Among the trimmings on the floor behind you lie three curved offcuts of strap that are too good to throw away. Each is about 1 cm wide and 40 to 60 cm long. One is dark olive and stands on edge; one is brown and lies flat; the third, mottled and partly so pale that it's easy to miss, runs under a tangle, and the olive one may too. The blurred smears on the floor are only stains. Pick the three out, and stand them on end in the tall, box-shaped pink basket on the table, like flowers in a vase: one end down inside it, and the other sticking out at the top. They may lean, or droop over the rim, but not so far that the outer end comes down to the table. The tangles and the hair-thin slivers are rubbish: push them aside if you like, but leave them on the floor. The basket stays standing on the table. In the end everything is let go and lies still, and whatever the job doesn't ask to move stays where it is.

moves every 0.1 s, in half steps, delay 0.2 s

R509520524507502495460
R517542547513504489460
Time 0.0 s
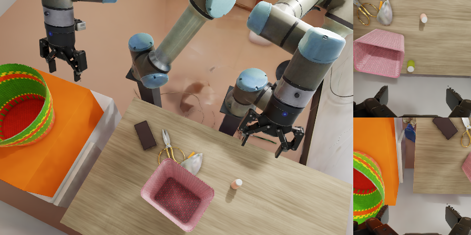C565 R408664358482587454593500463087 L554662297480586454593501463087

R528576581521508482460
R532596599525508476460
R531616614528510473464
R525622616529510468471
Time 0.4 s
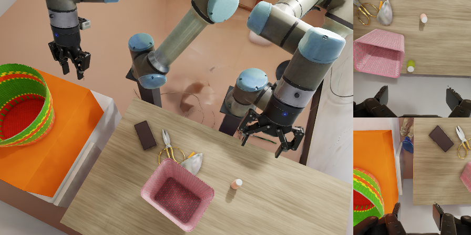C565 R411673368488592463591496459050 L554662297480586454593501463087

R517630615526510465486
R511630613525510463500
R499634609520510461500
R490634608517510458500
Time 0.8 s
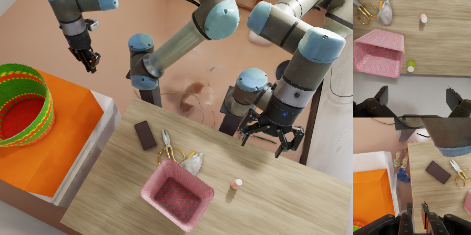C565 R416696389506598480586485452017 L554662297480586454593501463087

R481636605509510456500
R476634604508510457500
R478636602502512459500
R479636601498512460500
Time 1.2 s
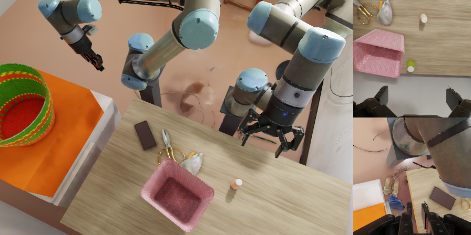C565 R414721409531594489577468445017 L554662297480586454593501463087

R489638598495512463500
R493638598493512464500
R505640596491514469500
R512642596490514472500
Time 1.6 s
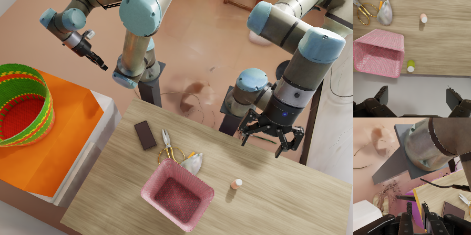C565 R410747428553584485562450440017 L554662297480586454593501463087

R521642592490514478500
R524642594491514482500
R529640592493516486500
R533642590494516489500
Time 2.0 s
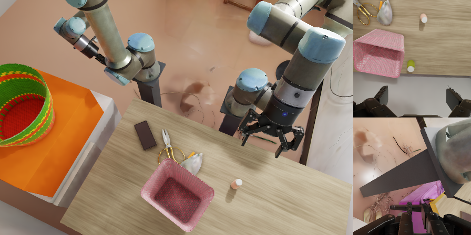C565 R412773446564573475547437438017 L554662297480586454593501463087

R536642587495516493500
R538644586496516495500
R543644582499516498500
R545646582500516500500
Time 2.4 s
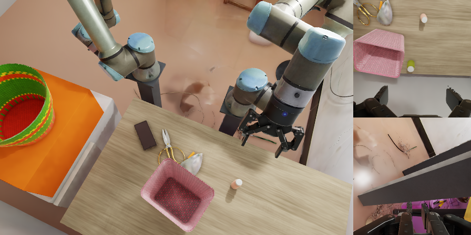C565 R418799463565567466536432436017 L554662297480586454593501463087

R549646576503514503500
R551648575503514503500
R554648572507514506500
R554648572507514506500
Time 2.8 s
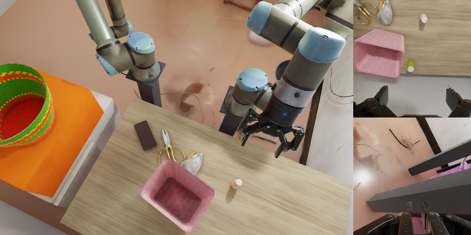C565 R426826478561568460530433432017 L554662297480586454593501463087

R557646569509514507500
R557648569509512507500
R560648565512512509500
R560648565514512510500
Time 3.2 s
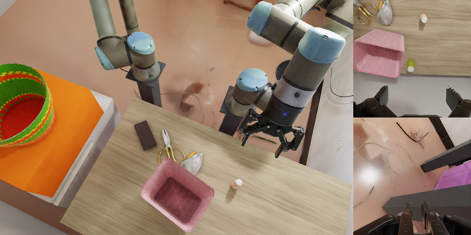C565 R437854491555573458527438426017 L554662297480586454593501463087

R564648564516512509500
R564648564518512508500
R564650560518512508500
R564650558521510510500
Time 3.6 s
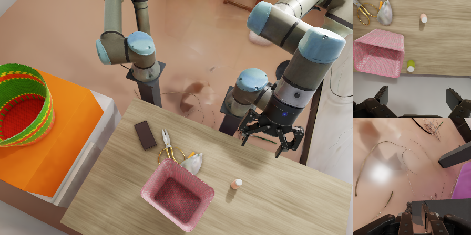C565 R448881504547580462524447419017 L554662297480586454593501463087

R562652554521510511500
R563652551523508511500
R564654547525510510500
R563656545527508509500
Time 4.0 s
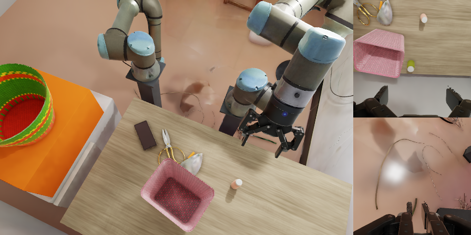C565 R460909515539587470521460411017 L554662297480586454593501463087

R561658539529508511500
R558658536532506512500
R552648526531506510500
R545638520531506510500
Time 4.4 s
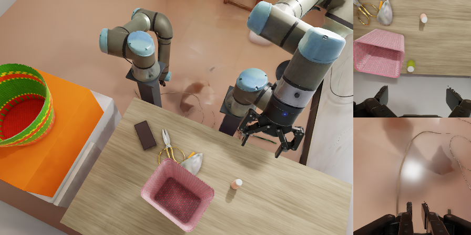C565 R473942524531594487518481404017 L554662297480586454593501463087

R533604509524504508500
R523578504519502506500
R509538501510502503500
R502516499
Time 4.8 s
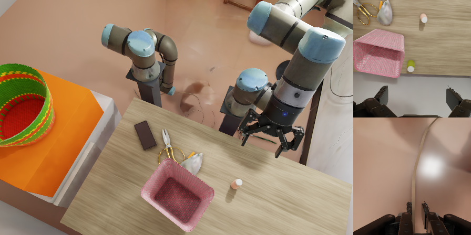C565 R479961527526596501516497401017 L554662297480586454593501463087

hold
hold
hold
hold
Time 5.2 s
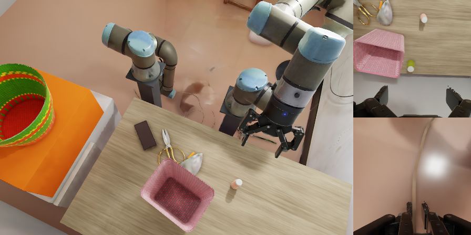C565 R480965527526597504515500401017 L554662297480586454593501463087

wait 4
R510506503
R517512505
R526520507500498500500
R527526505
R527528505
R522526503
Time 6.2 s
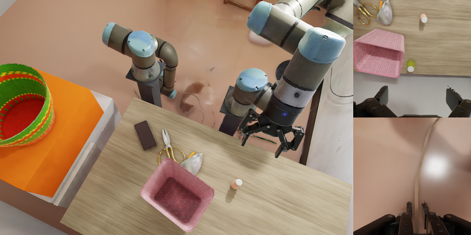C565 R483967529526597504516500401017 L554662297480586454593501463087

R515520501
R512516498
R506512498
R503508497
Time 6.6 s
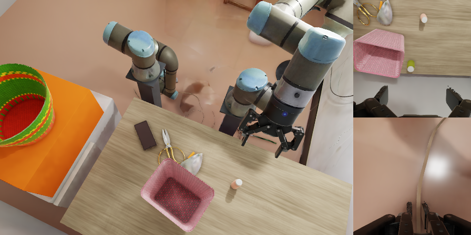C565 R488971530526597504516500401017 L554662297480586454593501463087

R499504498
R499502496
hold
hold
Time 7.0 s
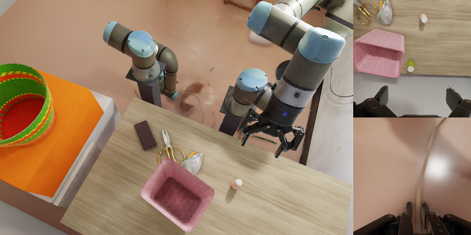C565 R488972530526597504516500401017 L554662297480586454593501463087

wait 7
R500502500
hold
hold
hold
hold
R500502500
hold
hold
hold
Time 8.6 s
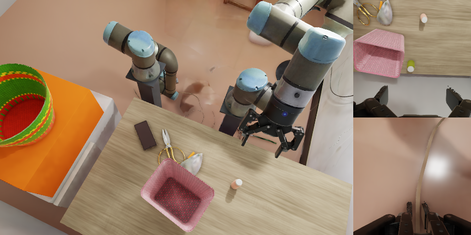C565 R488972529526597504516500401017 L554662297480586454593501463087

hold
R500502500
hold
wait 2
R500502500
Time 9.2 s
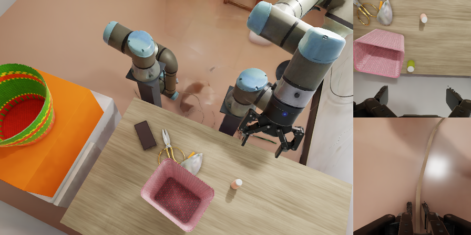C565 R488973529526597504516500401017 L554662297480586454593501463087

hold
hold
hold
hold
hold
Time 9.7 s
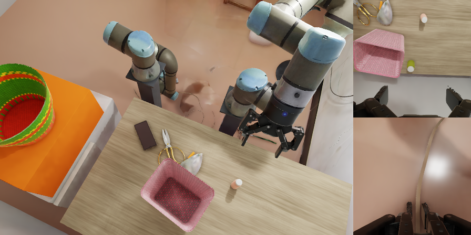C565 R488973529526597504516500401017 L554662297480586454593501463087

hold
hold
R500502500
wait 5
R500502500500498500482
R500502500500498500482
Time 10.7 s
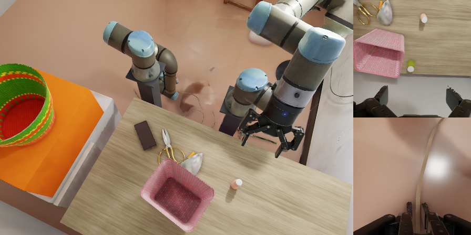C565 R488973529526597504516500401017 L554662297480586454593501463087

R500500500500500500483
hold
hold
hold
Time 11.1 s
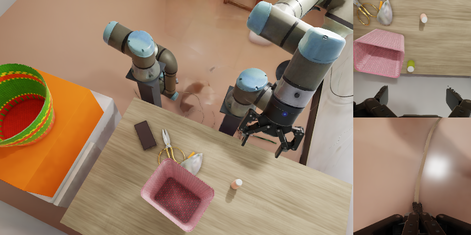C565 R488973529526597504516500401000 L554662297480586454593501463087

hold
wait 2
R501500502500500500518
R501500502500500500518
R501500502500500500517
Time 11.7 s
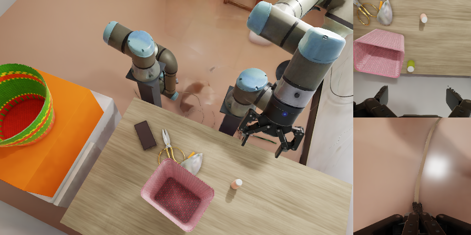C565 R488973529526597504516500401000 L554662297480586454593501463087

hold
hold
hold
hold
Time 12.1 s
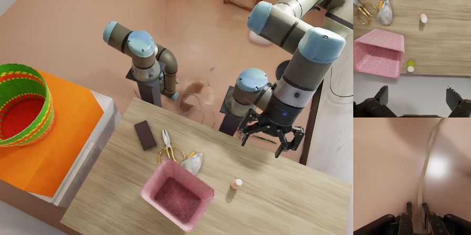C565 R488973530526597504516500401018 L554662297480586454593501463087

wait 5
R500502500
hold
hold
R498502494
R498502494
R499502496
hold
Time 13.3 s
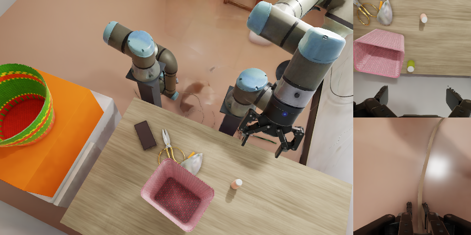C565 R488973530526597504516500401018 L554662297480586454593501463087

hold
hold
hold
R500500500500500500482
R500500500500500500482
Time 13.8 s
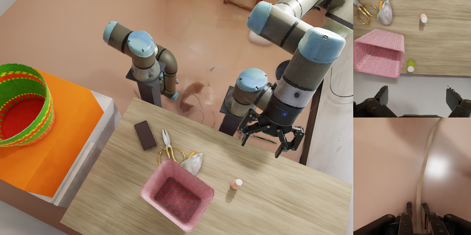C565 R488974529526597504516500401018 L554662297480586454593501463087

R500500500500500500483
R500500500500500500495
R500500500500500500494
R500500500500500500494
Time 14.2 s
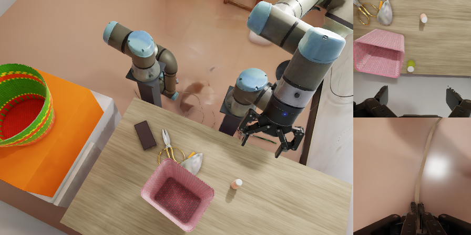C565 R488974529526597504516500401005 L554662297480586454593501463087

R500486500
R500472500
R501442502
R502424506
R494394507496500499494
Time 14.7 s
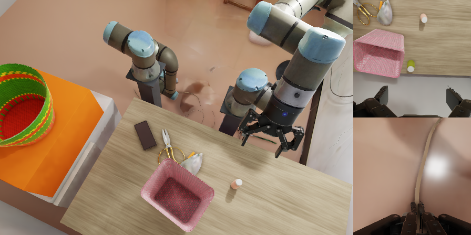C565 R488970529525597504516500401006 L554662297480586454593501463087

R486376507492500501494
R469362507488500502494
R460360506486500503494
R446362505487500505494
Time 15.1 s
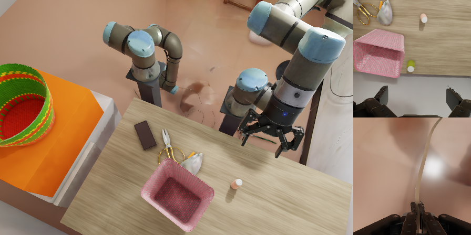C565 R486951529525597500516496401005 L554662297480586454593501463087

R442362504489500504494
R435366502489498506494
R430368502491498503494
R427372499491498505494
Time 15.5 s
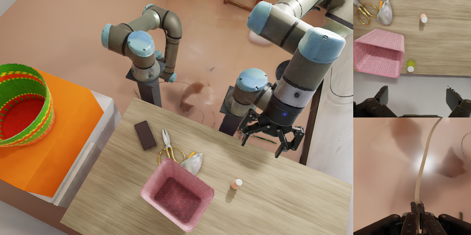C565 R476926529522597492517488402005 L554662297480586454593501463087

R423372498493498505494
R421374499494498507494
R416376499494496507494
R416378497494496507494
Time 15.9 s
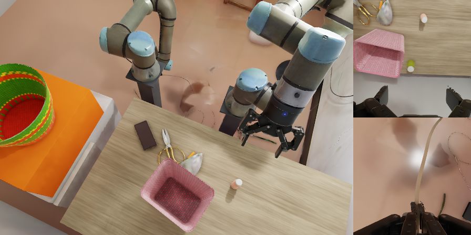C565 R462902528519597487518483403005 L554662297480586454593501463087

R413378496496496506494
R411380496498496505495
R409382495498496507494
R408382493500496506494
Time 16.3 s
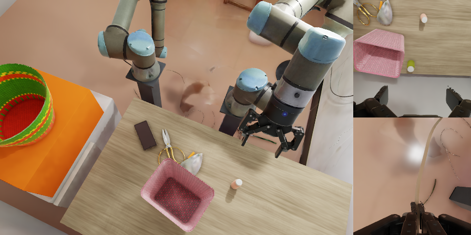C565 R446880527515598484521481404005 L554662297480586454593501463087

R409382491500496506494
R407384489502496506495
R406384488503496508494
R412394485505496507494
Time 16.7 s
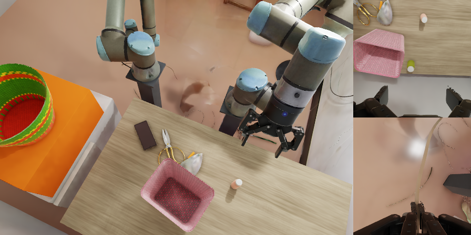C565 R430858526511598484525481405005 L554662297480586454593501463087

R420402485505496507494
R438424487504498505494
R448438487502498506494
R472468493
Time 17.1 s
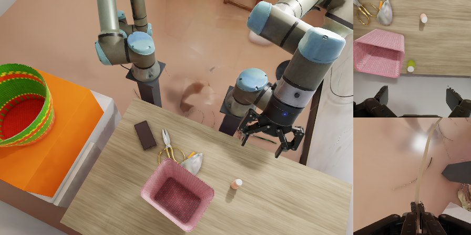C565 R413838523507599486528485405005 L554662297480586454593501463087

R486486497
hold
hold
hold
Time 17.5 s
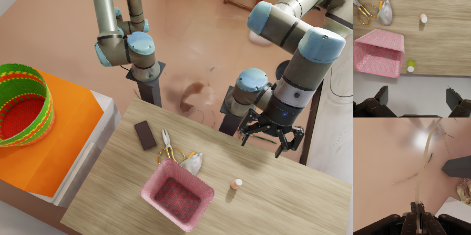C565 R409834522506599487529485405005 L554662297480586454593501463087

R484476497503500501494
R466454493
R438422482507500506494
R423410477507498508494
R412394468508498510494
R411390466508498510495
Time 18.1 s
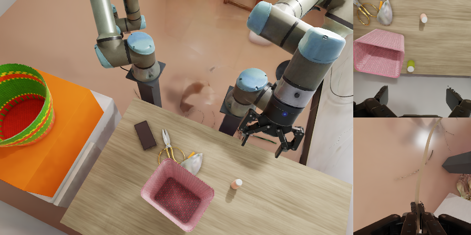C565 R402824520504599489529489405005 L554662297480586454593501463087

R411386460509500512495
R412386458511500513494
R413384455511500513494
R415382454511500513494
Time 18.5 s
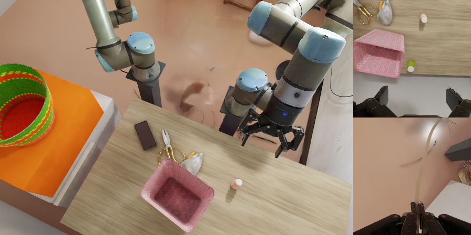C565 R385804514497600495530496405005 L554662297480586454593501463087

R421382452512502515494
R424382449512502515495
R430380443511502517495
R433378439511502517494
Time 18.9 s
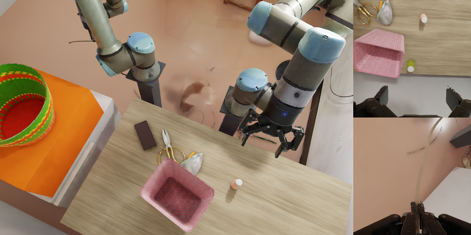C565 R370782505488599502530506405005 L554662297480586454593501463087

R439378437511502517495
R444380433510502516495
R451378429510502516494
R456376427509500518494
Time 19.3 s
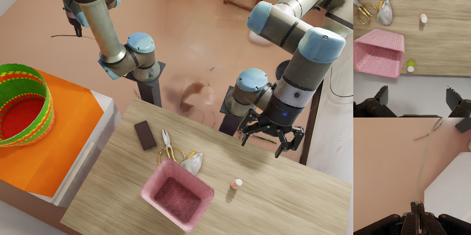C565 R356757492476597510527516405005 L554662297480586454593501463087

R467376421508498516495
R472376419508498516495
R482378411509496514494
R490380410509494514494
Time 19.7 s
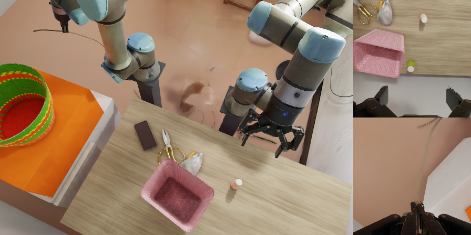C565 R350738480467593514526523406005 L554662297480586454593501463087

R502384406509492512495
R509386403506492511495
R521390399505490509495
R527392399505488509495
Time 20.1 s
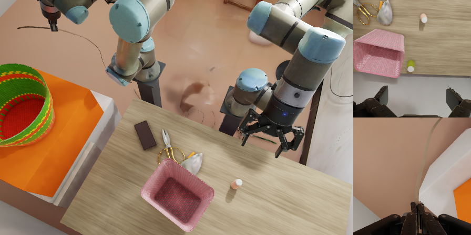C565 R349716463459590518527530409005 L554662297480586454593501463087

R539400396507486508495
R545404396505486509495
R553408393505486509495
R555410393503484509495
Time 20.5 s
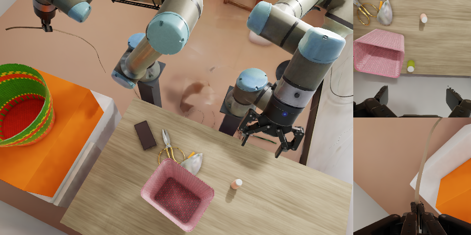C565 R354697444453587517532535412005 L554662297480586454593501463087

R562418390501482508495
R566422391499480509495
R570428389496480508495
R571432387495480508495
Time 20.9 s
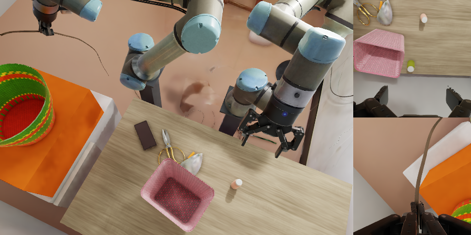C565 R365681424447584513539538416005 L554662297480586454593501463087

R574438383491478510495
R576442383489476510495
R578446382484476508495
R578448382483476506495
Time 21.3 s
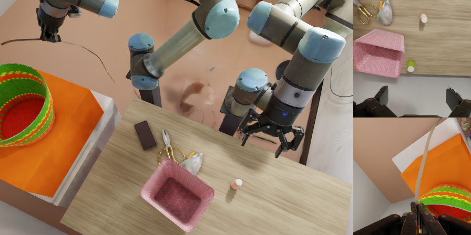C565 R378669402441581502548537421005 L554662297480586454593501463087

R580452381481474507495
R582454381481474505495
R582458381478474504495
R581460379477474502495
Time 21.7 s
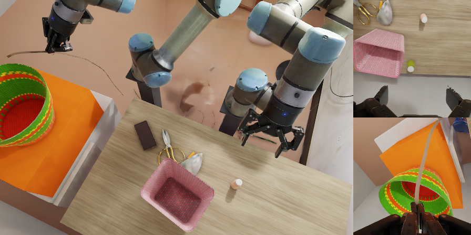C565 R393659380439577483559531426005 L554662297480586454593501463087

R581464377475472503495
R583464376475472503495
R576470383477476502495
R572476388479478501495
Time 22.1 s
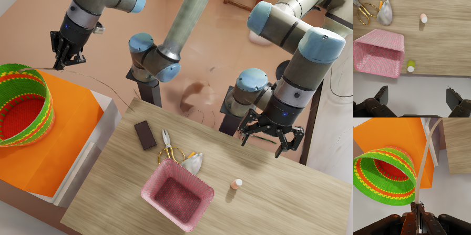C565 R408652357442572462571522433005 L554662297480586454593501463087

R554484410484482502495
R544488429487486500495
R520492463494494500495
R509496484
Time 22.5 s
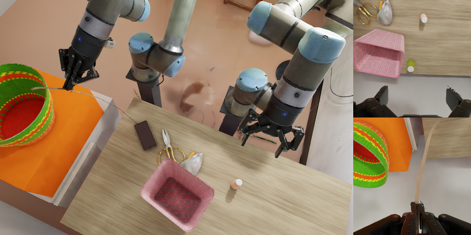C565 R420648338448566445580515441005 L554662297480586454593501463087

hold
hold
hold
hold
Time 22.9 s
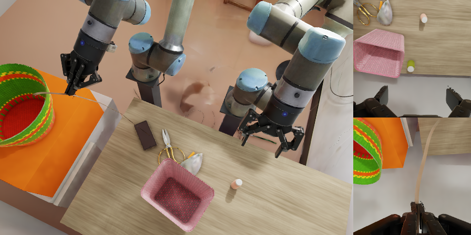C565 R422648335449565443581514442005 L554662297480586454593501463087

R513496483496496499495
R525494463490494497495
R545492437485490495495
R555494424483488494495
R565498410481486494495
R567502403481484494495
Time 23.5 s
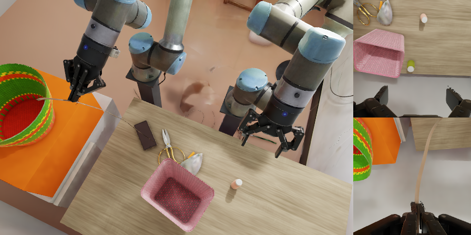C565 R428646327453562437583508445005 L554662297480586454593501463087

R567516399483484500495
R565524399484482504495
R561544405489482510495
R558554408493482515495
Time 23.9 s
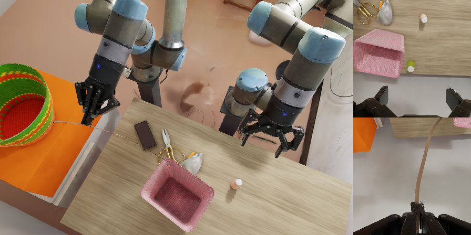C565 R440647309461554426589501454005 L554662297480586454593501463087

R558566415496482518495
R557570417496482518495
R562574426497482516495
R570572430497482514495
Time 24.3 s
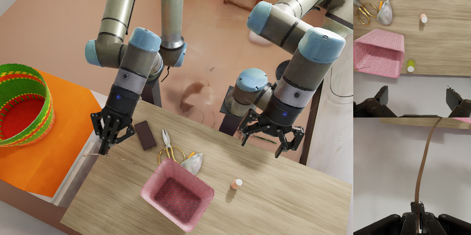C565 R451657292465546419593507464005 L554662297480586454593501463087

R575576438498480511495
R575580443499480509495
R567592456500484506495
R560600467501486504495
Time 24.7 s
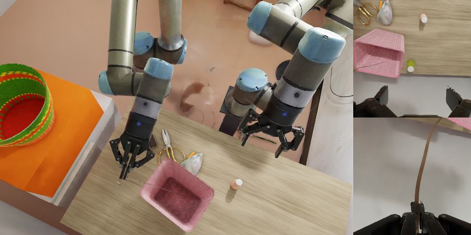C565 R464670280471541414596514475005 L554662297480586454593501463087

R541614483505492502495
R528620494507494502495
R510624505506500500495
R502624510504504499495
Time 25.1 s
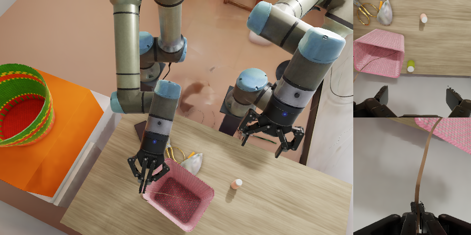C565 R473688274477542412597517483005 L554662297480586454593501463087

R495614510503508497495
R493606511502508495495
R493584511502508495495
R495572510502506495495
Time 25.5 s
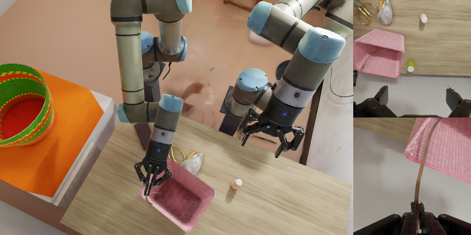C565 R474710275475544414597516481005 L554662297480586454593501463087

R496548508
R498538507501502497500
R499518503
R500500500
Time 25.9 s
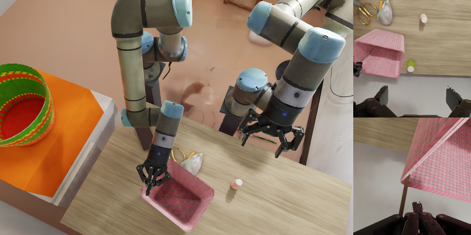C565 R473721277474546415596514478000 L554662297480586454593501463087

R500500500
hold
R498504501
R499502503
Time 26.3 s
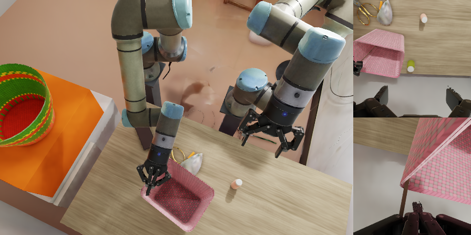C565 R473722277473546415596513477000 L554662297480586454593501463087

hold
R502494510504500499540
R503484520509500495540
R505466543517500489539
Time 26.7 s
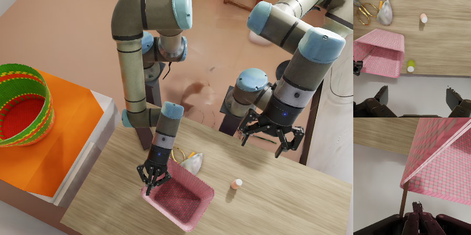C565 R473723277473546415596513477000 L554662297480586454593501463087

R502456559522500485526
R491450591529502481512
R480454609535502479500
R464464630539506477500
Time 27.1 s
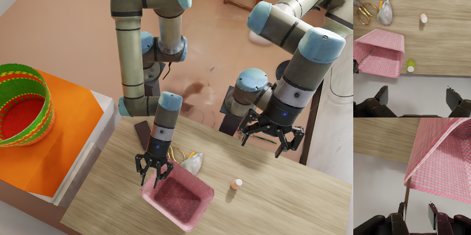C565 R474717285477557421597509478040 L554662297480586454593501463087

R456472635540508477500
R443486642539514477500
R439492642535516479500
R431502638532518482500
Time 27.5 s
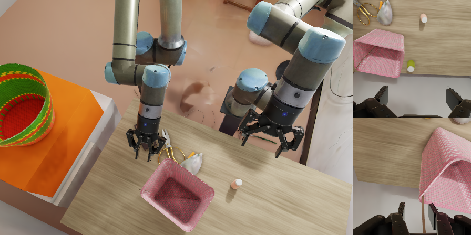C565 R467711309484578439597501476040 L554662297480586454593501463087

R428506635532520482500
R430510623529520485500
R435512613526520489500
R447512588519516493500
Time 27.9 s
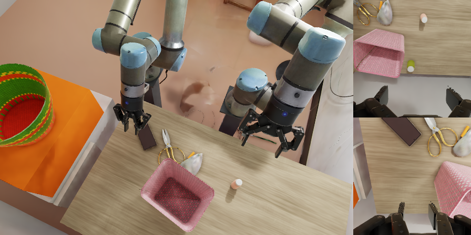C565 R454711334488590459593495464040 L554662297480586454593501463087

R458510571515514495500
R478506538508508497500
R491504516
hold
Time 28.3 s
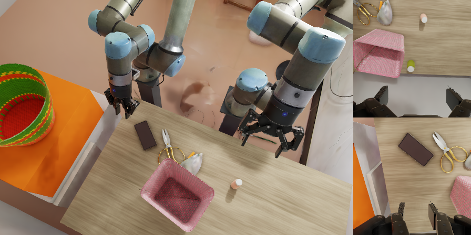C565 R445712350489595471589496454040 L554662297480586454593501463087

hold
hold
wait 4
R486506526507506495500 L517526511510494503460
R472512553514510493500 L534552522518490504460
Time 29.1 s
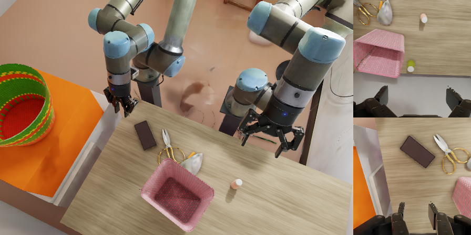C565 R444713351489595472588496453040 L554662297480586454593501463087

R451520593521520488500 L559594540531480508460
R441524611526526489500 L569614549538476510471
R429526632529532485500 L582634562543470514488
R429528639532532484500 L583636563545468513493
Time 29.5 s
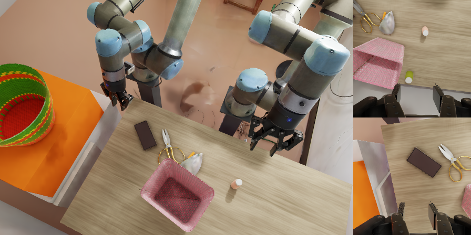C565 R439716362492598482584496445040 L561673302481591464595508471050

R431530644531534480500 L585640569545466513500
R438532644530536478500 L581640570545466513500
R442538645526538473500 L580640573544464516500
R444542644526538471500 L578640574544462516500
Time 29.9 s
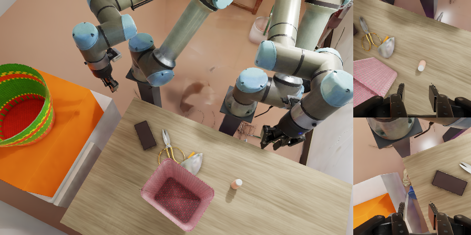C565 R424722391504600505568501426040 L579701316477597490597523499040

R445558640520538467500 L579638576542462517500
R444566633517538466500 L577638576543462518500
R448582626511538466500 L574636581541460519500
R453588622510536469500 L570636585541458519500
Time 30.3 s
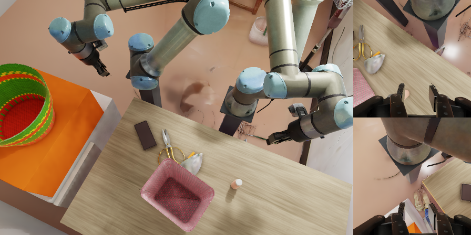C565 R415730414523596515551501414040 L591724328468595507592529526040

R462600616504536471500 L566632593538458518500
R465604613500534472500 L563630596537458519500
R473612606498534477500 L557626605535458519500
R476616603499532479500 L554626608533458520500
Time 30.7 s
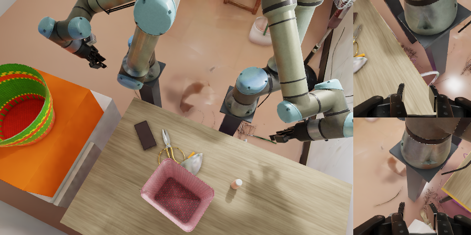C565 R407747436545589512529498404040 L605749344454586520577528557040

R481622599498532484500 L549624612530456517500
R480626597498532484500 L546624613529456515500
R482630592498532490500 L538624616526456512500
R483632587498532490500 L536626615523456511500
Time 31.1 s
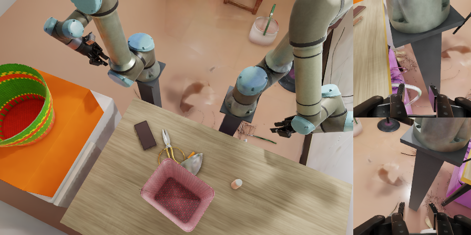C565 R402769455557582500508494400040 L615772363438575522555522581040

R485634582500530494500 L531628614522456507500
R485638582501528496500 L529630613521458505500
R490640576502526499500 L520632614518458504500
R491642576502526499500 L515632612515458501500
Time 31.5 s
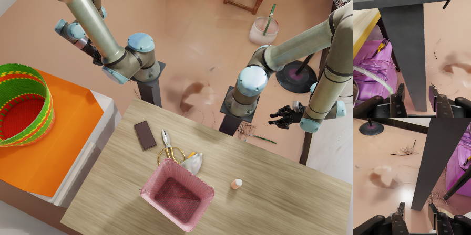C565 R399794471561578488488494401040 L621795385428569513529511595040

R493642573503526501500 L510634609515458499500
R494644572503526501500 L508636608516460498500
R496644572503526503500 L506638609516460496500
R498644571503524503500 L503640607515460495500
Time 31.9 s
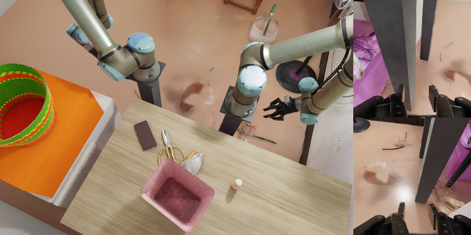C565 R398820485558579479472495404040 L624820405426568501502501600040

R498644571507524506500 L503640607514460493500
R500644570507524506500 L502640606514458491500
R500646570507524508500 L503638607514458491500
R501646572507522506500 L501638606513458489500
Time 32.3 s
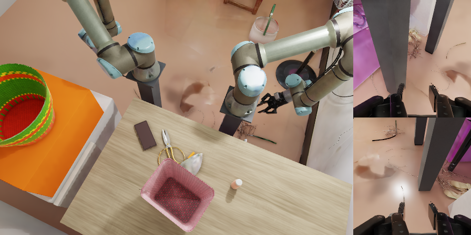C565 R397847498552581473457497410040 L625846425430571489476492597040

R504646569509522507500 L501640606515460488500
R504646569509522507500 L498640605514460486500
R506648564512522510500 L497642603514460486500
R506648562512522510500 L495642602514460486500
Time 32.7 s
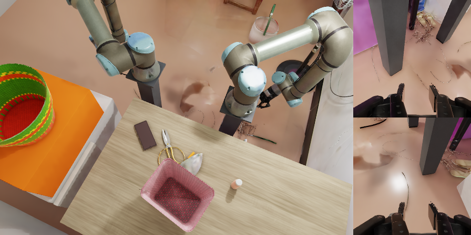C565 R397874511544585470445500417040 L626872445441577478451487586040

R508650557512524510500 L493646596516458486500
R509652554510524511500 L491650593516458486500
R510656545513522512500 L490656583517458483500
R510656539513522512500 L490658576515458482500
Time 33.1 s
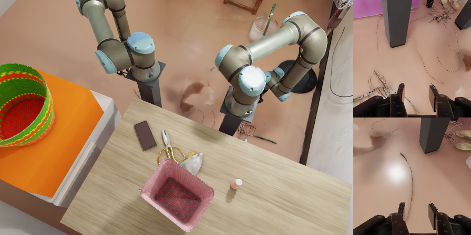C565 R399905523533590471432502427040 L625902466457586472426485566040

R511658530516522513500 L488662562516456479500
R513658525516524513500 L489666551514456480500
R515648512516522513500 L489660528514458480500
R512636504513520512500 L490648514511460479500
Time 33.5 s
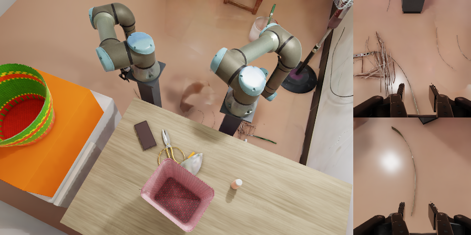C565 R400930529523594476423502436040 L624928478474592471411489545040

R511604496510516511500 L492614496508470482500
R508580493508512510500 L492588490506476487500
R505540496504506505500 L496544489502488495500
R502518499 L496518495501494497500
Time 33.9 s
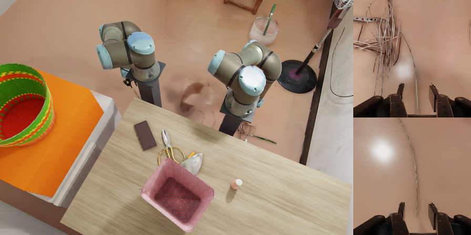C565 R403953530513597481416501446040 L623953480492596474403498523040

hold
hold
hold
hold
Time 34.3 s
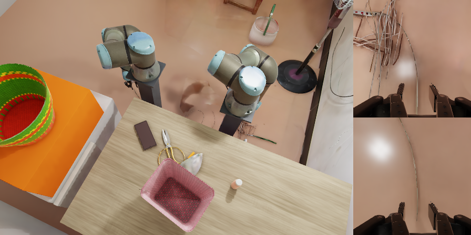C565 R403957529511598482415500447040 L622957479495597475402500519040

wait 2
R501512496 L497514503500502500500
R500526489500498500500 L493526505500504500500
R501546485 L489546498
R503556484500496500500 L486556490498504501500
R506554487 L489558487
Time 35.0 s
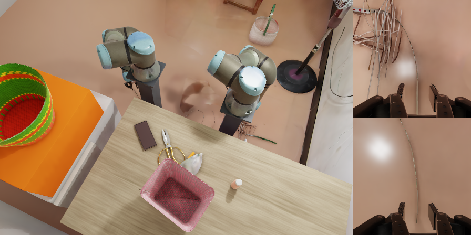C565 R403960528511598482415500447040 L622960480495597475402500520040

R506548487 L491550486
R504534492 L493538488
R502528495 L496528489
R503516497 L497518492
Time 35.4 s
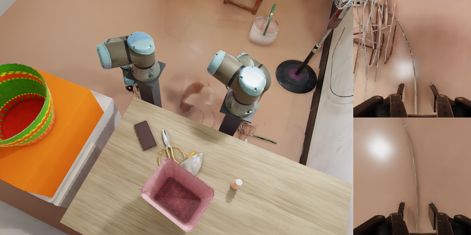C565 R404969526511598483416500446040 L621969479495597475402500522040

R503510497 L497512492
L498506494
L498504494
L499502496
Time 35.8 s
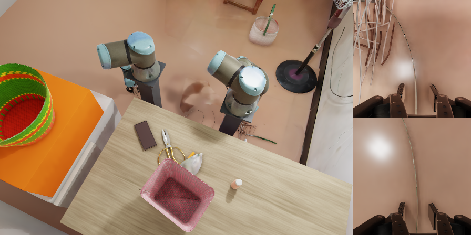C565 R404972525511598483416500446040 L621972478495597475402500522040

L497502497
L497502497
L497502497
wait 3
R500500500500498500460 L500500500500500500460
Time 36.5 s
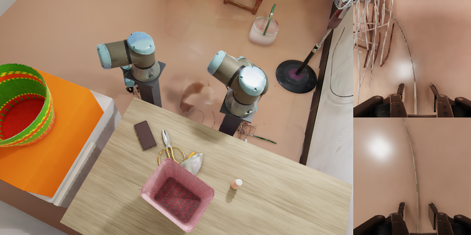C565 R404973525511598483416500446040 L620972478494596474402500522040

R501500502500498500460 L500500500500500500460
R498500501500500500461 L500500500500500500461
R498500501500500500477 L500500500500500500478
R499500498500500500494 L500500500500500500495
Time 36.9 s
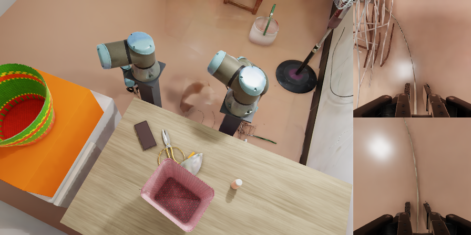C565 R404972526512598483416500445014 L620972477494596474402500522014

hold
hold
hold
hold
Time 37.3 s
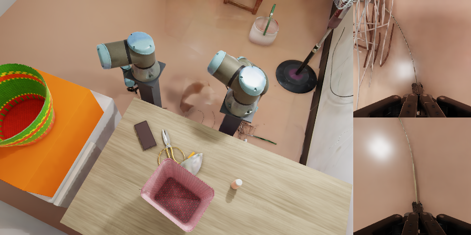C565 R404972525512598483416500445001 L620972477494596474402500522002

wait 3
R501486502 L500482500503500509499
R501470502 L500466500505500519499
R499438504 L501444504507500531499
R498416507 L503438508509500535499
R496384501494492496499 L494436507510500539499
R497364497490482491499 L490442508510500539499
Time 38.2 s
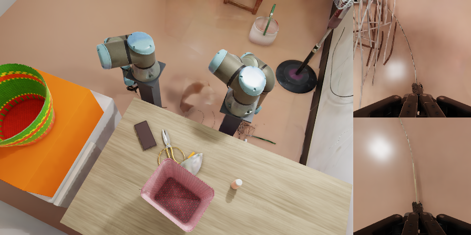C565 R404966525512598482416500445001 L620966477481595477403486522001

R495350491486472486499 L481446507510500539499
R495352485484470485499 L477450506510500539499
R492352477484470487499 L467454503509500537499
R490354474484470487499 L463458503509500537499
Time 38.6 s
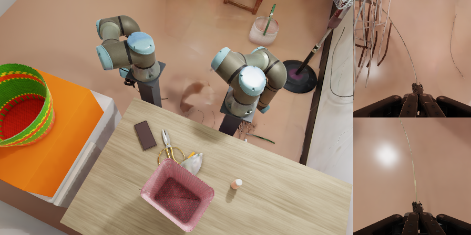C565 R404941523520595478423501436001 L617956478457589483410461520001

R491354469487470488499 L460462500508500533499
R490356467487470488499 L460464500507500531499
R490356461488472490499 L463466497507500530499
R487356460488472491499 L466466493506500528499
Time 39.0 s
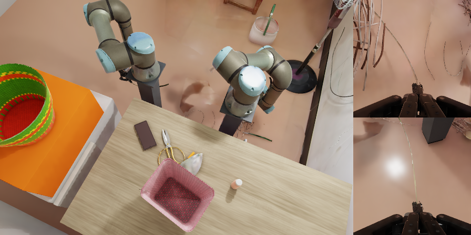C565 R402914517533591473437500422001 L609948478438577487422440517001

R488358455488472491499 L471464491505500526499
R489358453489470493499 L472460489507500525499
R490360448489470493499 L475452484506502523499
R491362446491470493499 L479446482506502521499
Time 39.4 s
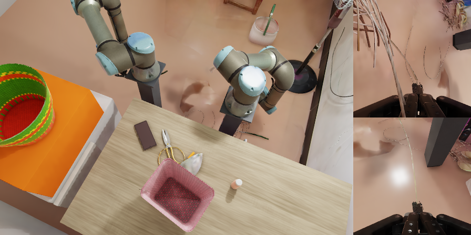C565 R401888509543586473453497412001 L602942476425565490434426515001

R490364444491470493499 L487434481504500516499
R490364444492470495499 L491426482502500512499
R491362441492470496499 L498408477502500506499
R491364441492470496499 L504398475
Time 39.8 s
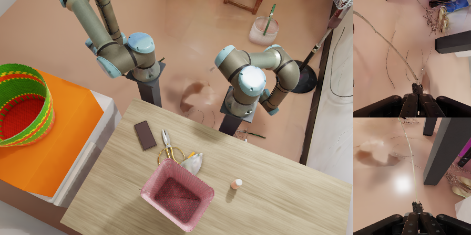C565 R399862498552582477470492405001 L598932472417555492444418512001

R493364441492470496499 L511380472499508496499
R491364441495470498499 L513374472495518493499
R493364441496470499499 L529364481495532485499
R493366439496470499499 L542364493495540481499
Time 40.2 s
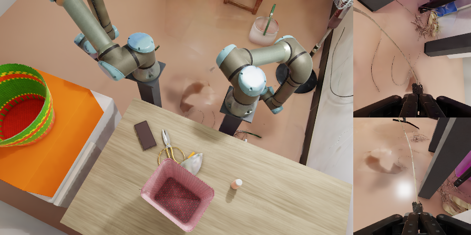C565 R398837487558580484489488401001 L598912467416555494445418514001

R495376444496472499499 L558374508499540479499
R496384448498472501499 L562390513502536482499
R498410460499478503499 L557416515504526488499
R498428467499482503499 L547432513503520490499
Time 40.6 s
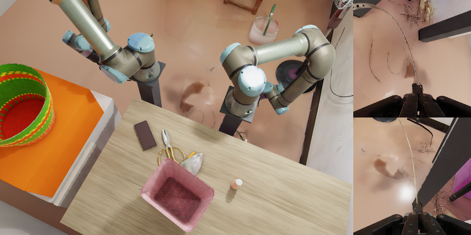C565 R397813476560579493507485401001 L605888466424564512441424529001

R498462484498492501499 L526464507502510495499
R499482492 L512484504
hold
hold
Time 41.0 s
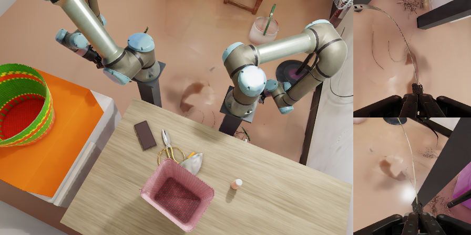C565 R397802471560580498517484403001 L613878468429567521441427534001

hold
hold
hold
hold
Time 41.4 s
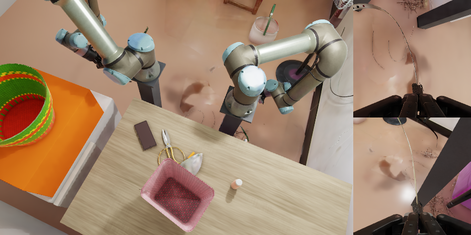C565 R397802470560580498517484403001 L613878468429567521441427534001

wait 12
R500476489501494502499 L515478505501504497499
R500450477501488502499 L530456512502510495499
R501414455499476504499 L555424516505518492499
R503394444498472505499 L566408516507524491499
R505378432498466507499 L576392517509526490499
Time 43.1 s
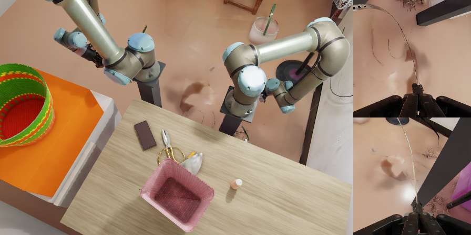C565 R397796468559580501522485404001 L616872469431568525441428536001

R506374428499466509499 L576386517510524492499
R509374420500464511499 L575382513511522494499
R510376417498464513499 L572380510511522496499
R513380414497462516499 L567378503509520497500
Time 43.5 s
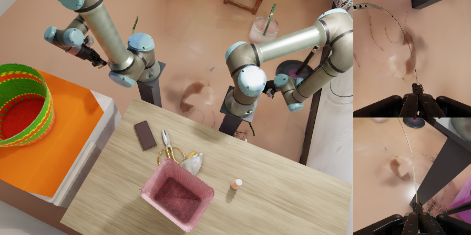C565 R397773456554583512542485410001 L629853473440570539443429541001

R513382412496462518499 L565376502509518497500
R514384410497462520499 L558372496508516499500
R513384408496464523499 L555372493509516501500
R517386407494466524499 L549370488509514501500
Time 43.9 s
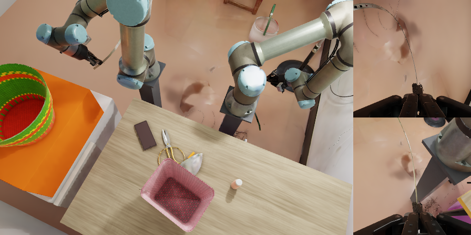C565 R400751440541588522563490423001 L641830473447568550447427543001

R521386405492466524499 L546370485509514501500
R526388403489468523499 L542368480509512501500
R530388402487470524499 L540368477508510504500
R535392402483474523499 L537368474506508504500
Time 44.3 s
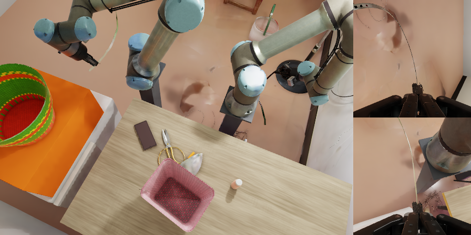C565 R403730422522594525580497440001 L650806471451565559452424544001

R538392401483476523499 L537368474505508507500
R540396400480480520499 L534366471503506508500
R541396398477484519499 L531366469502504510500
R543400395474488516499 L524366466500500513500
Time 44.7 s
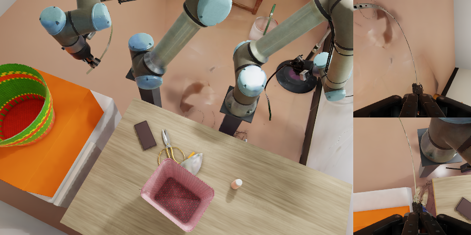C565 R410710404504598517588505453001 L656781467452561564457421543001

R543402391473490514499 L521368465498498513500
R539408386474494510499 L513366461497498514500
R536410383473496508499 L510368458495498517500
R534414379472500504499 L502368452496498518500
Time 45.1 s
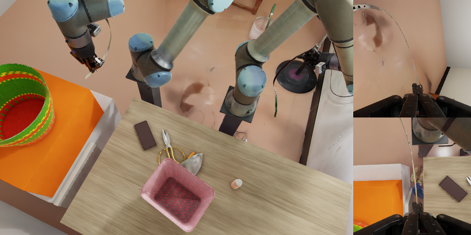C565 R418691384493600501591507459001 L660757461448556564464417544001

R536418376471502502499 L499370449494498519500
R534424372470506498499 L489372442492500520500
R535428368471508496499 L486376439490500521500
R534430366472510493499 L477380432489502523500
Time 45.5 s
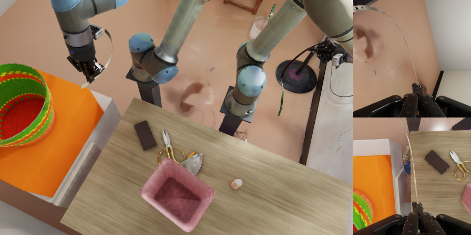C565 R424675362490598482591502458001 L660732452440551562474415546001

R536434365473510491499 L474382429487502524500
R536436365472512489499 L469388422486504526500
R538438365472514489499 L468392418486504526500
R540440364472516487499 L463400409484506527500
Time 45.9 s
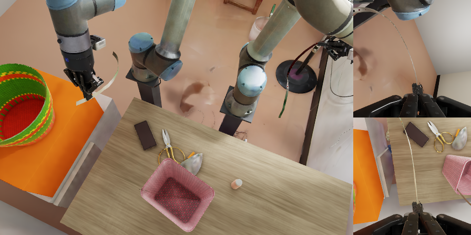C565 R431661334493593463587487453001 L655707438433545558490416553001

R540440364472516487499 L459404404482508528500
R542444363471518485499 L455414399481508530500
R543446361470518483499 L454418398480510533500
R544458369472518482499 L455430399481508530500
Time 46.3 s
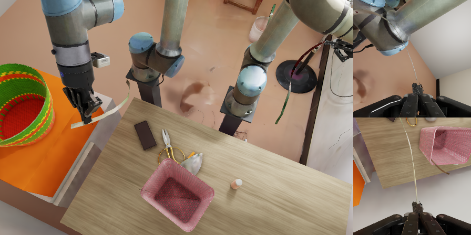C565 R438649309496585447580471447001 L648689421428538557508422562001

R542464376475516484499 L454436404482510528500
R535478402481512488499 L463452422487506522500
R528484419484508491499 L468464437490506519500
R515494458492504495499 L484482468493502511500
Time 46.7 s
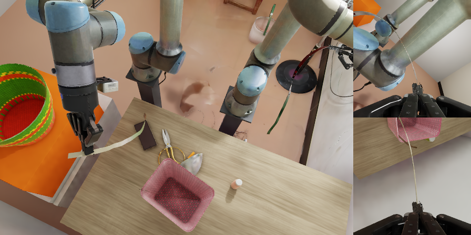C565 R446642286498575434570454446001 L639677404424531558525432569001

R508498482 L495494485
hold
hold
hold
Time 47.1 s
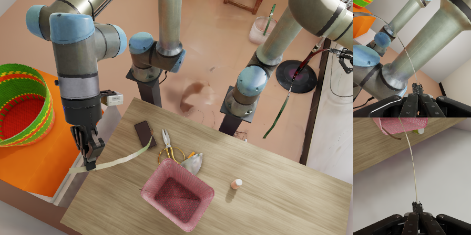C565 R448642281499573431568451446001 L637675400423529558529436571001

hold
hold
hold
R511500479495502498499
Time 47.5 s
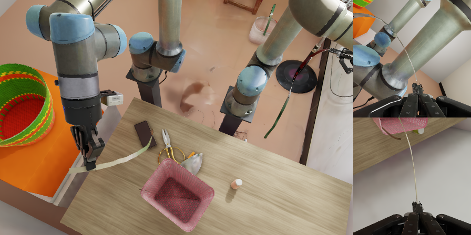C565 R448642281499573431568451446001 L637675399423529557529436571001

R523498458489504493499
R540502428481506490499
R548508414479506489499
R554536410479504495499
R553560412482500502499
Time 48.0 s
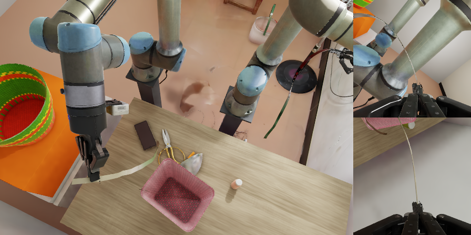C565 R453641273500567426565443449001 L637675399423529557529436571001

R556588431486496509499
R555600446490494512499
R559610468496492512499
R559612474498492511499
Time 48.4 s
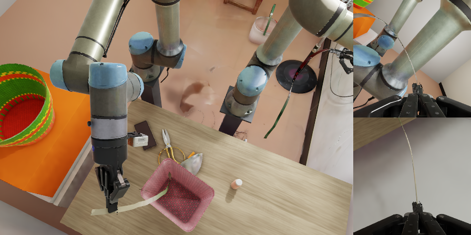C565 R463652258499558418566439456001 L637675399423529557529436571001

R561612482501492508499
R562614484503492508499
R564614487503492508499
R562614490501494508499
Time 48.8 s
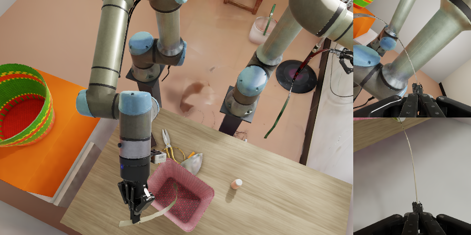C565 R474672253499556417572443460001 L637675399423529557529436571001

R560614491500494506499
R560614489500494506499
R553608489502494506499
R547600489502496506499
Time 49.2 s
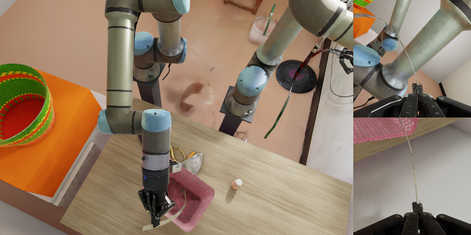C565 R485693251500557418576446463001 L637675399423529557529436571001

R534582490
R528570490501498502499
R519548493
R513536495
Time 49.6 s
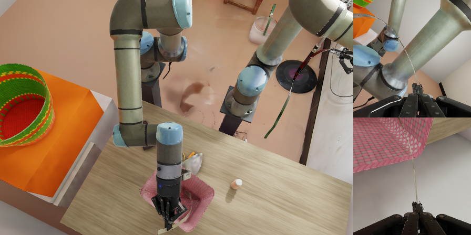C565 R493709249500557418578449465001 L637675399423529557529436571001

R506518498
R502510499
hold
hold
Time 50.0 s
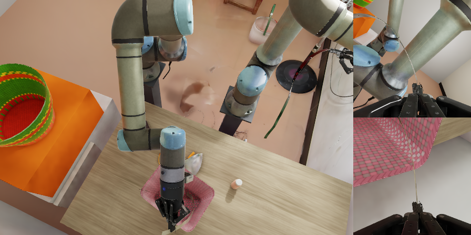C565 R495715248501557418578449465001 L637675399423529557529436571001

R500502500501500502540
R501500502501500502540
R501498502501498502540
R501494504502498499530
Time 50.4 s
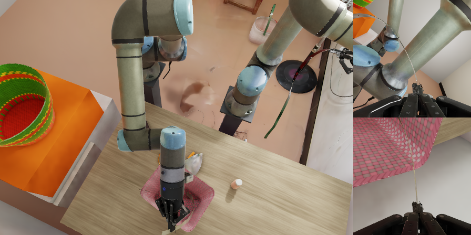C565 R495715248500557418579449465008 L637675399423529557529436571001

R500484511505498502517
R498476518508498504500
R500452534514490503500
R505434547520484503500
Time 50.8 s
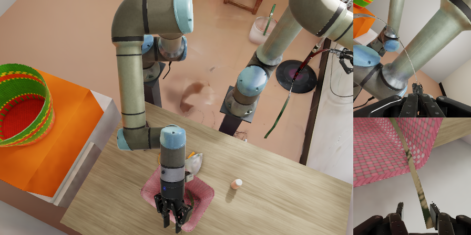C565 R496714249501559420579451464044 L637675399423529557529436571001

R484412566525474497500
R465406574525470493500
R436412581520468486500
R424426583517470483500
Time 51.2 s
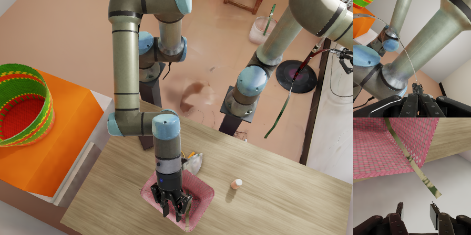C565 R495702259510570429584455468045 L637675399423529557529436571001

R409440584510476479500
R409446589508482480500
R410454591505488479500
R410454592503490480500
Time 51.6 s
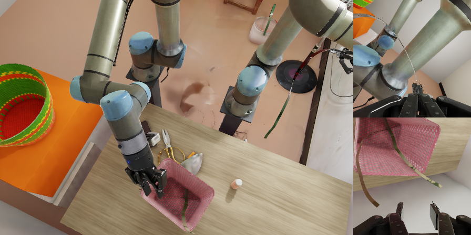C565 R481689274530574440583449478045 L637675399423529557529436571001

R416460586499494481500
R424462579496496482500
R442470562495500487500
R453474551496502489500
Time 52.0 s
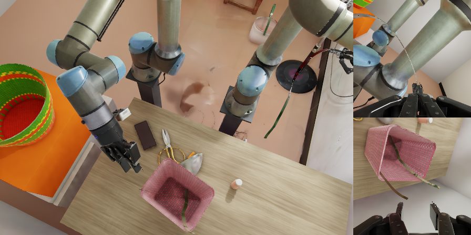C565 R465682291543570443577439482045 L637675399423529557529436571001

R476488528498502494500
R490494512
hold
hold
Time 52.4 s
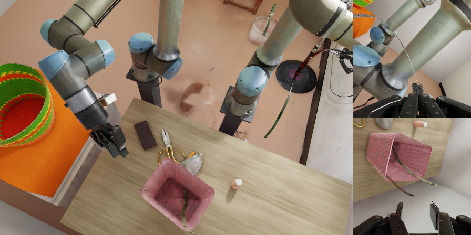C565 R457678299547566442573433483045 L637675399423529557529436571001

hold
L489498483497502503500
L481496466492504507500
L466494442488506513500
L460492432485506516500
L451494418483508517500
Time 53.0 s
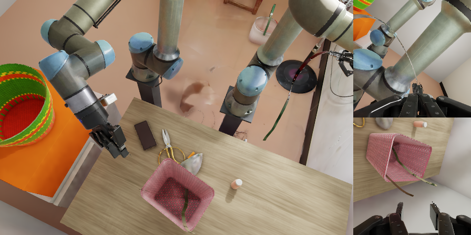C565 R457678299547566442573433483045 L635675395423528558532439572001

L448494415481508518500
L444496412483508517500
L444496412483508519500
L444500412485508516500
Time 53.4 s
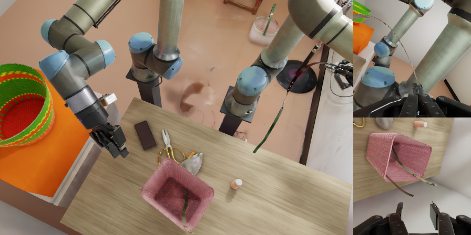C565 R457678299547566442573433483045 L627674380423527558541451577001

L444502412485508516500
L444506412486508514500
L442506412488510513500
L442510412491510512500
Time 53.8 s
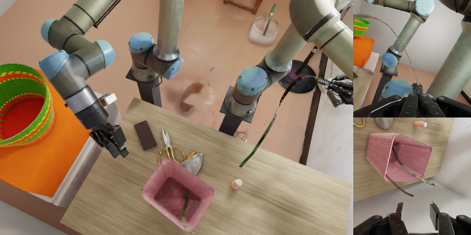C565 R457678299547566442573433483045 L617674364424525560550463579001

L442514412493512511500
L442522417498512507500
L443526419501514504500
L441534421508516499500
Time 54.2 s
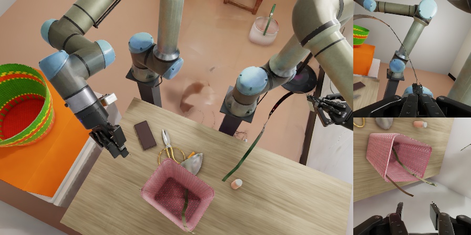C565 R457678299547566442573433483045 L606676348426522563557471577001

L442540423511518496500
L441546426516518492500
L443546427519516489500
L444548429523514487500
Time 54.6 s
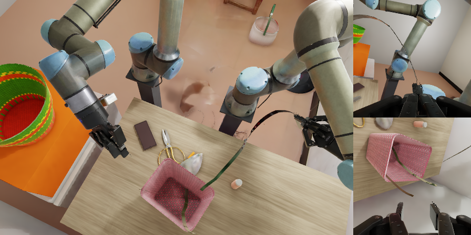C565 R457678299547566442573433483045 L594683331434519573565466567001

L443550431523512487500
L443554431524510485500
L441556432524508483500
L444560435525506482500
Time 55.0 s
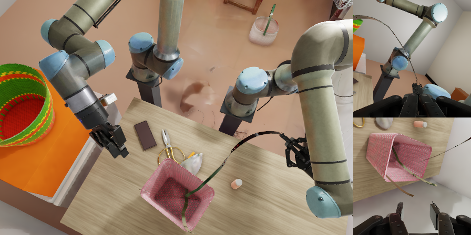C565 R457678299547566442573433483045 L585691320441513580567453557001

L443562438525506482500
L447570443525504480500
L448574446523504481500
L460578459517502483500
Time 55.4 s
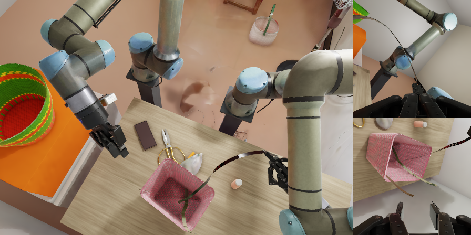C565 R457678299547566442573433483045 L574703308446507584563437545001

L467576467513502484500
L479566482508500486500
L485556488505500490500
L492540496502500495500
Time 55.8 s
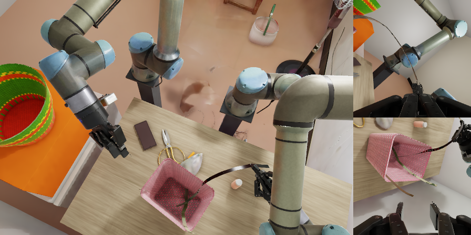C565 R457678299547566442573433483045 L567717301448503585556426537001

L495530498501502496500
L498514501
L500506500
hold
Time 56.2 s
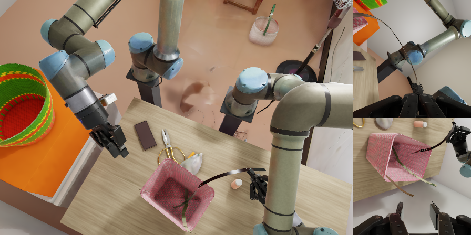C565 R457678299547566442573433483045 L566724299448504585553423536001

hold
hold
hold
L500500500501500502540
L502498499501500502540
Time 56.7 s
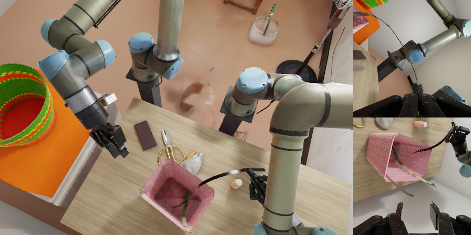C565 R457678299547566442573433483045 L566724300448505586553423536001

L503498497500500500540
L504496494500500500540
L509492484500500500540
L517488477500500500539
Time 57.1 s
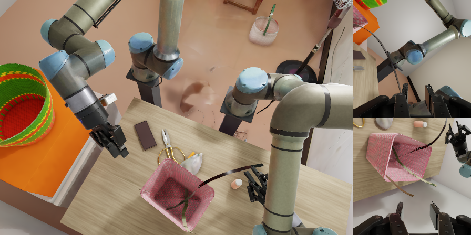C565 R457678299547566442573433483045 L566724299448504586553423536035

L540482453497504497526
L560476436494510496512
L585482424488518491500
L595490427483526489500
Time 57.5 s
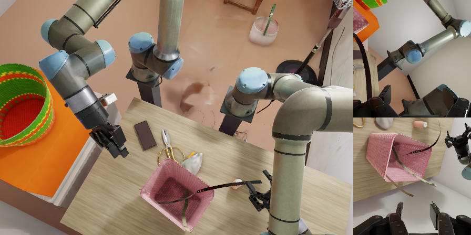C565 R457678299547566442573433483045 L571721293450506586553423536080

L588500442485522488500
L571504455488516491500
L539504479497506497500
L516502490
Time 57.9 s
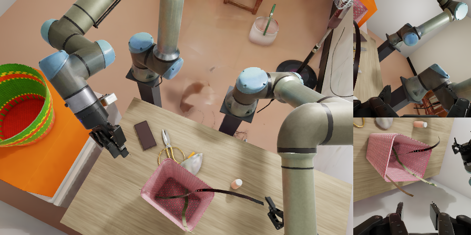C565 R457678299547566442573433483045 L587719281463517591553423536080

hold
hold
hold
hold
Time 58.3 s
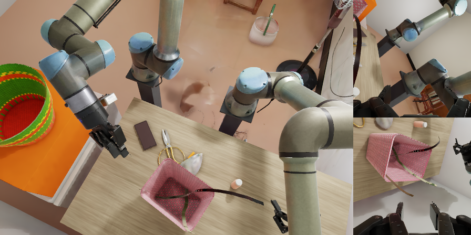C565 R457678299547566442573433483045 L590720279465518592553423535080

hold
hold
hold
hold
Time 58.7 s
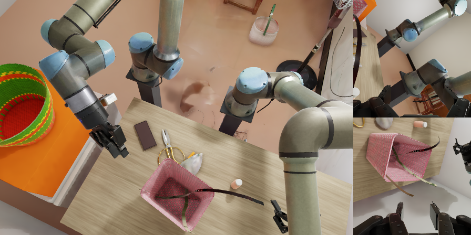C565 R457678299547566442573433483045 L590720279465518592553423535080

hold
hold
hold
hold
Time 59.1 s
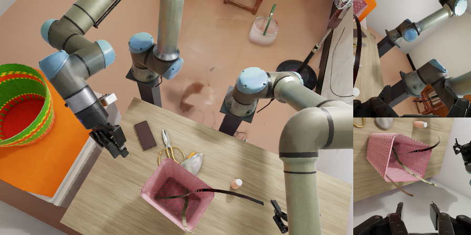C565 R457678299547566442573433483045 L590720279465518592553423535080

hold
hold
hold
hold
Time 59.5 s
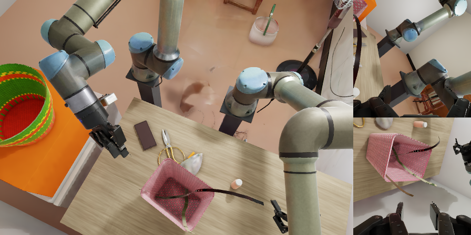C565 R457678299547566442573433483045 L590720279465518592553423535080

done
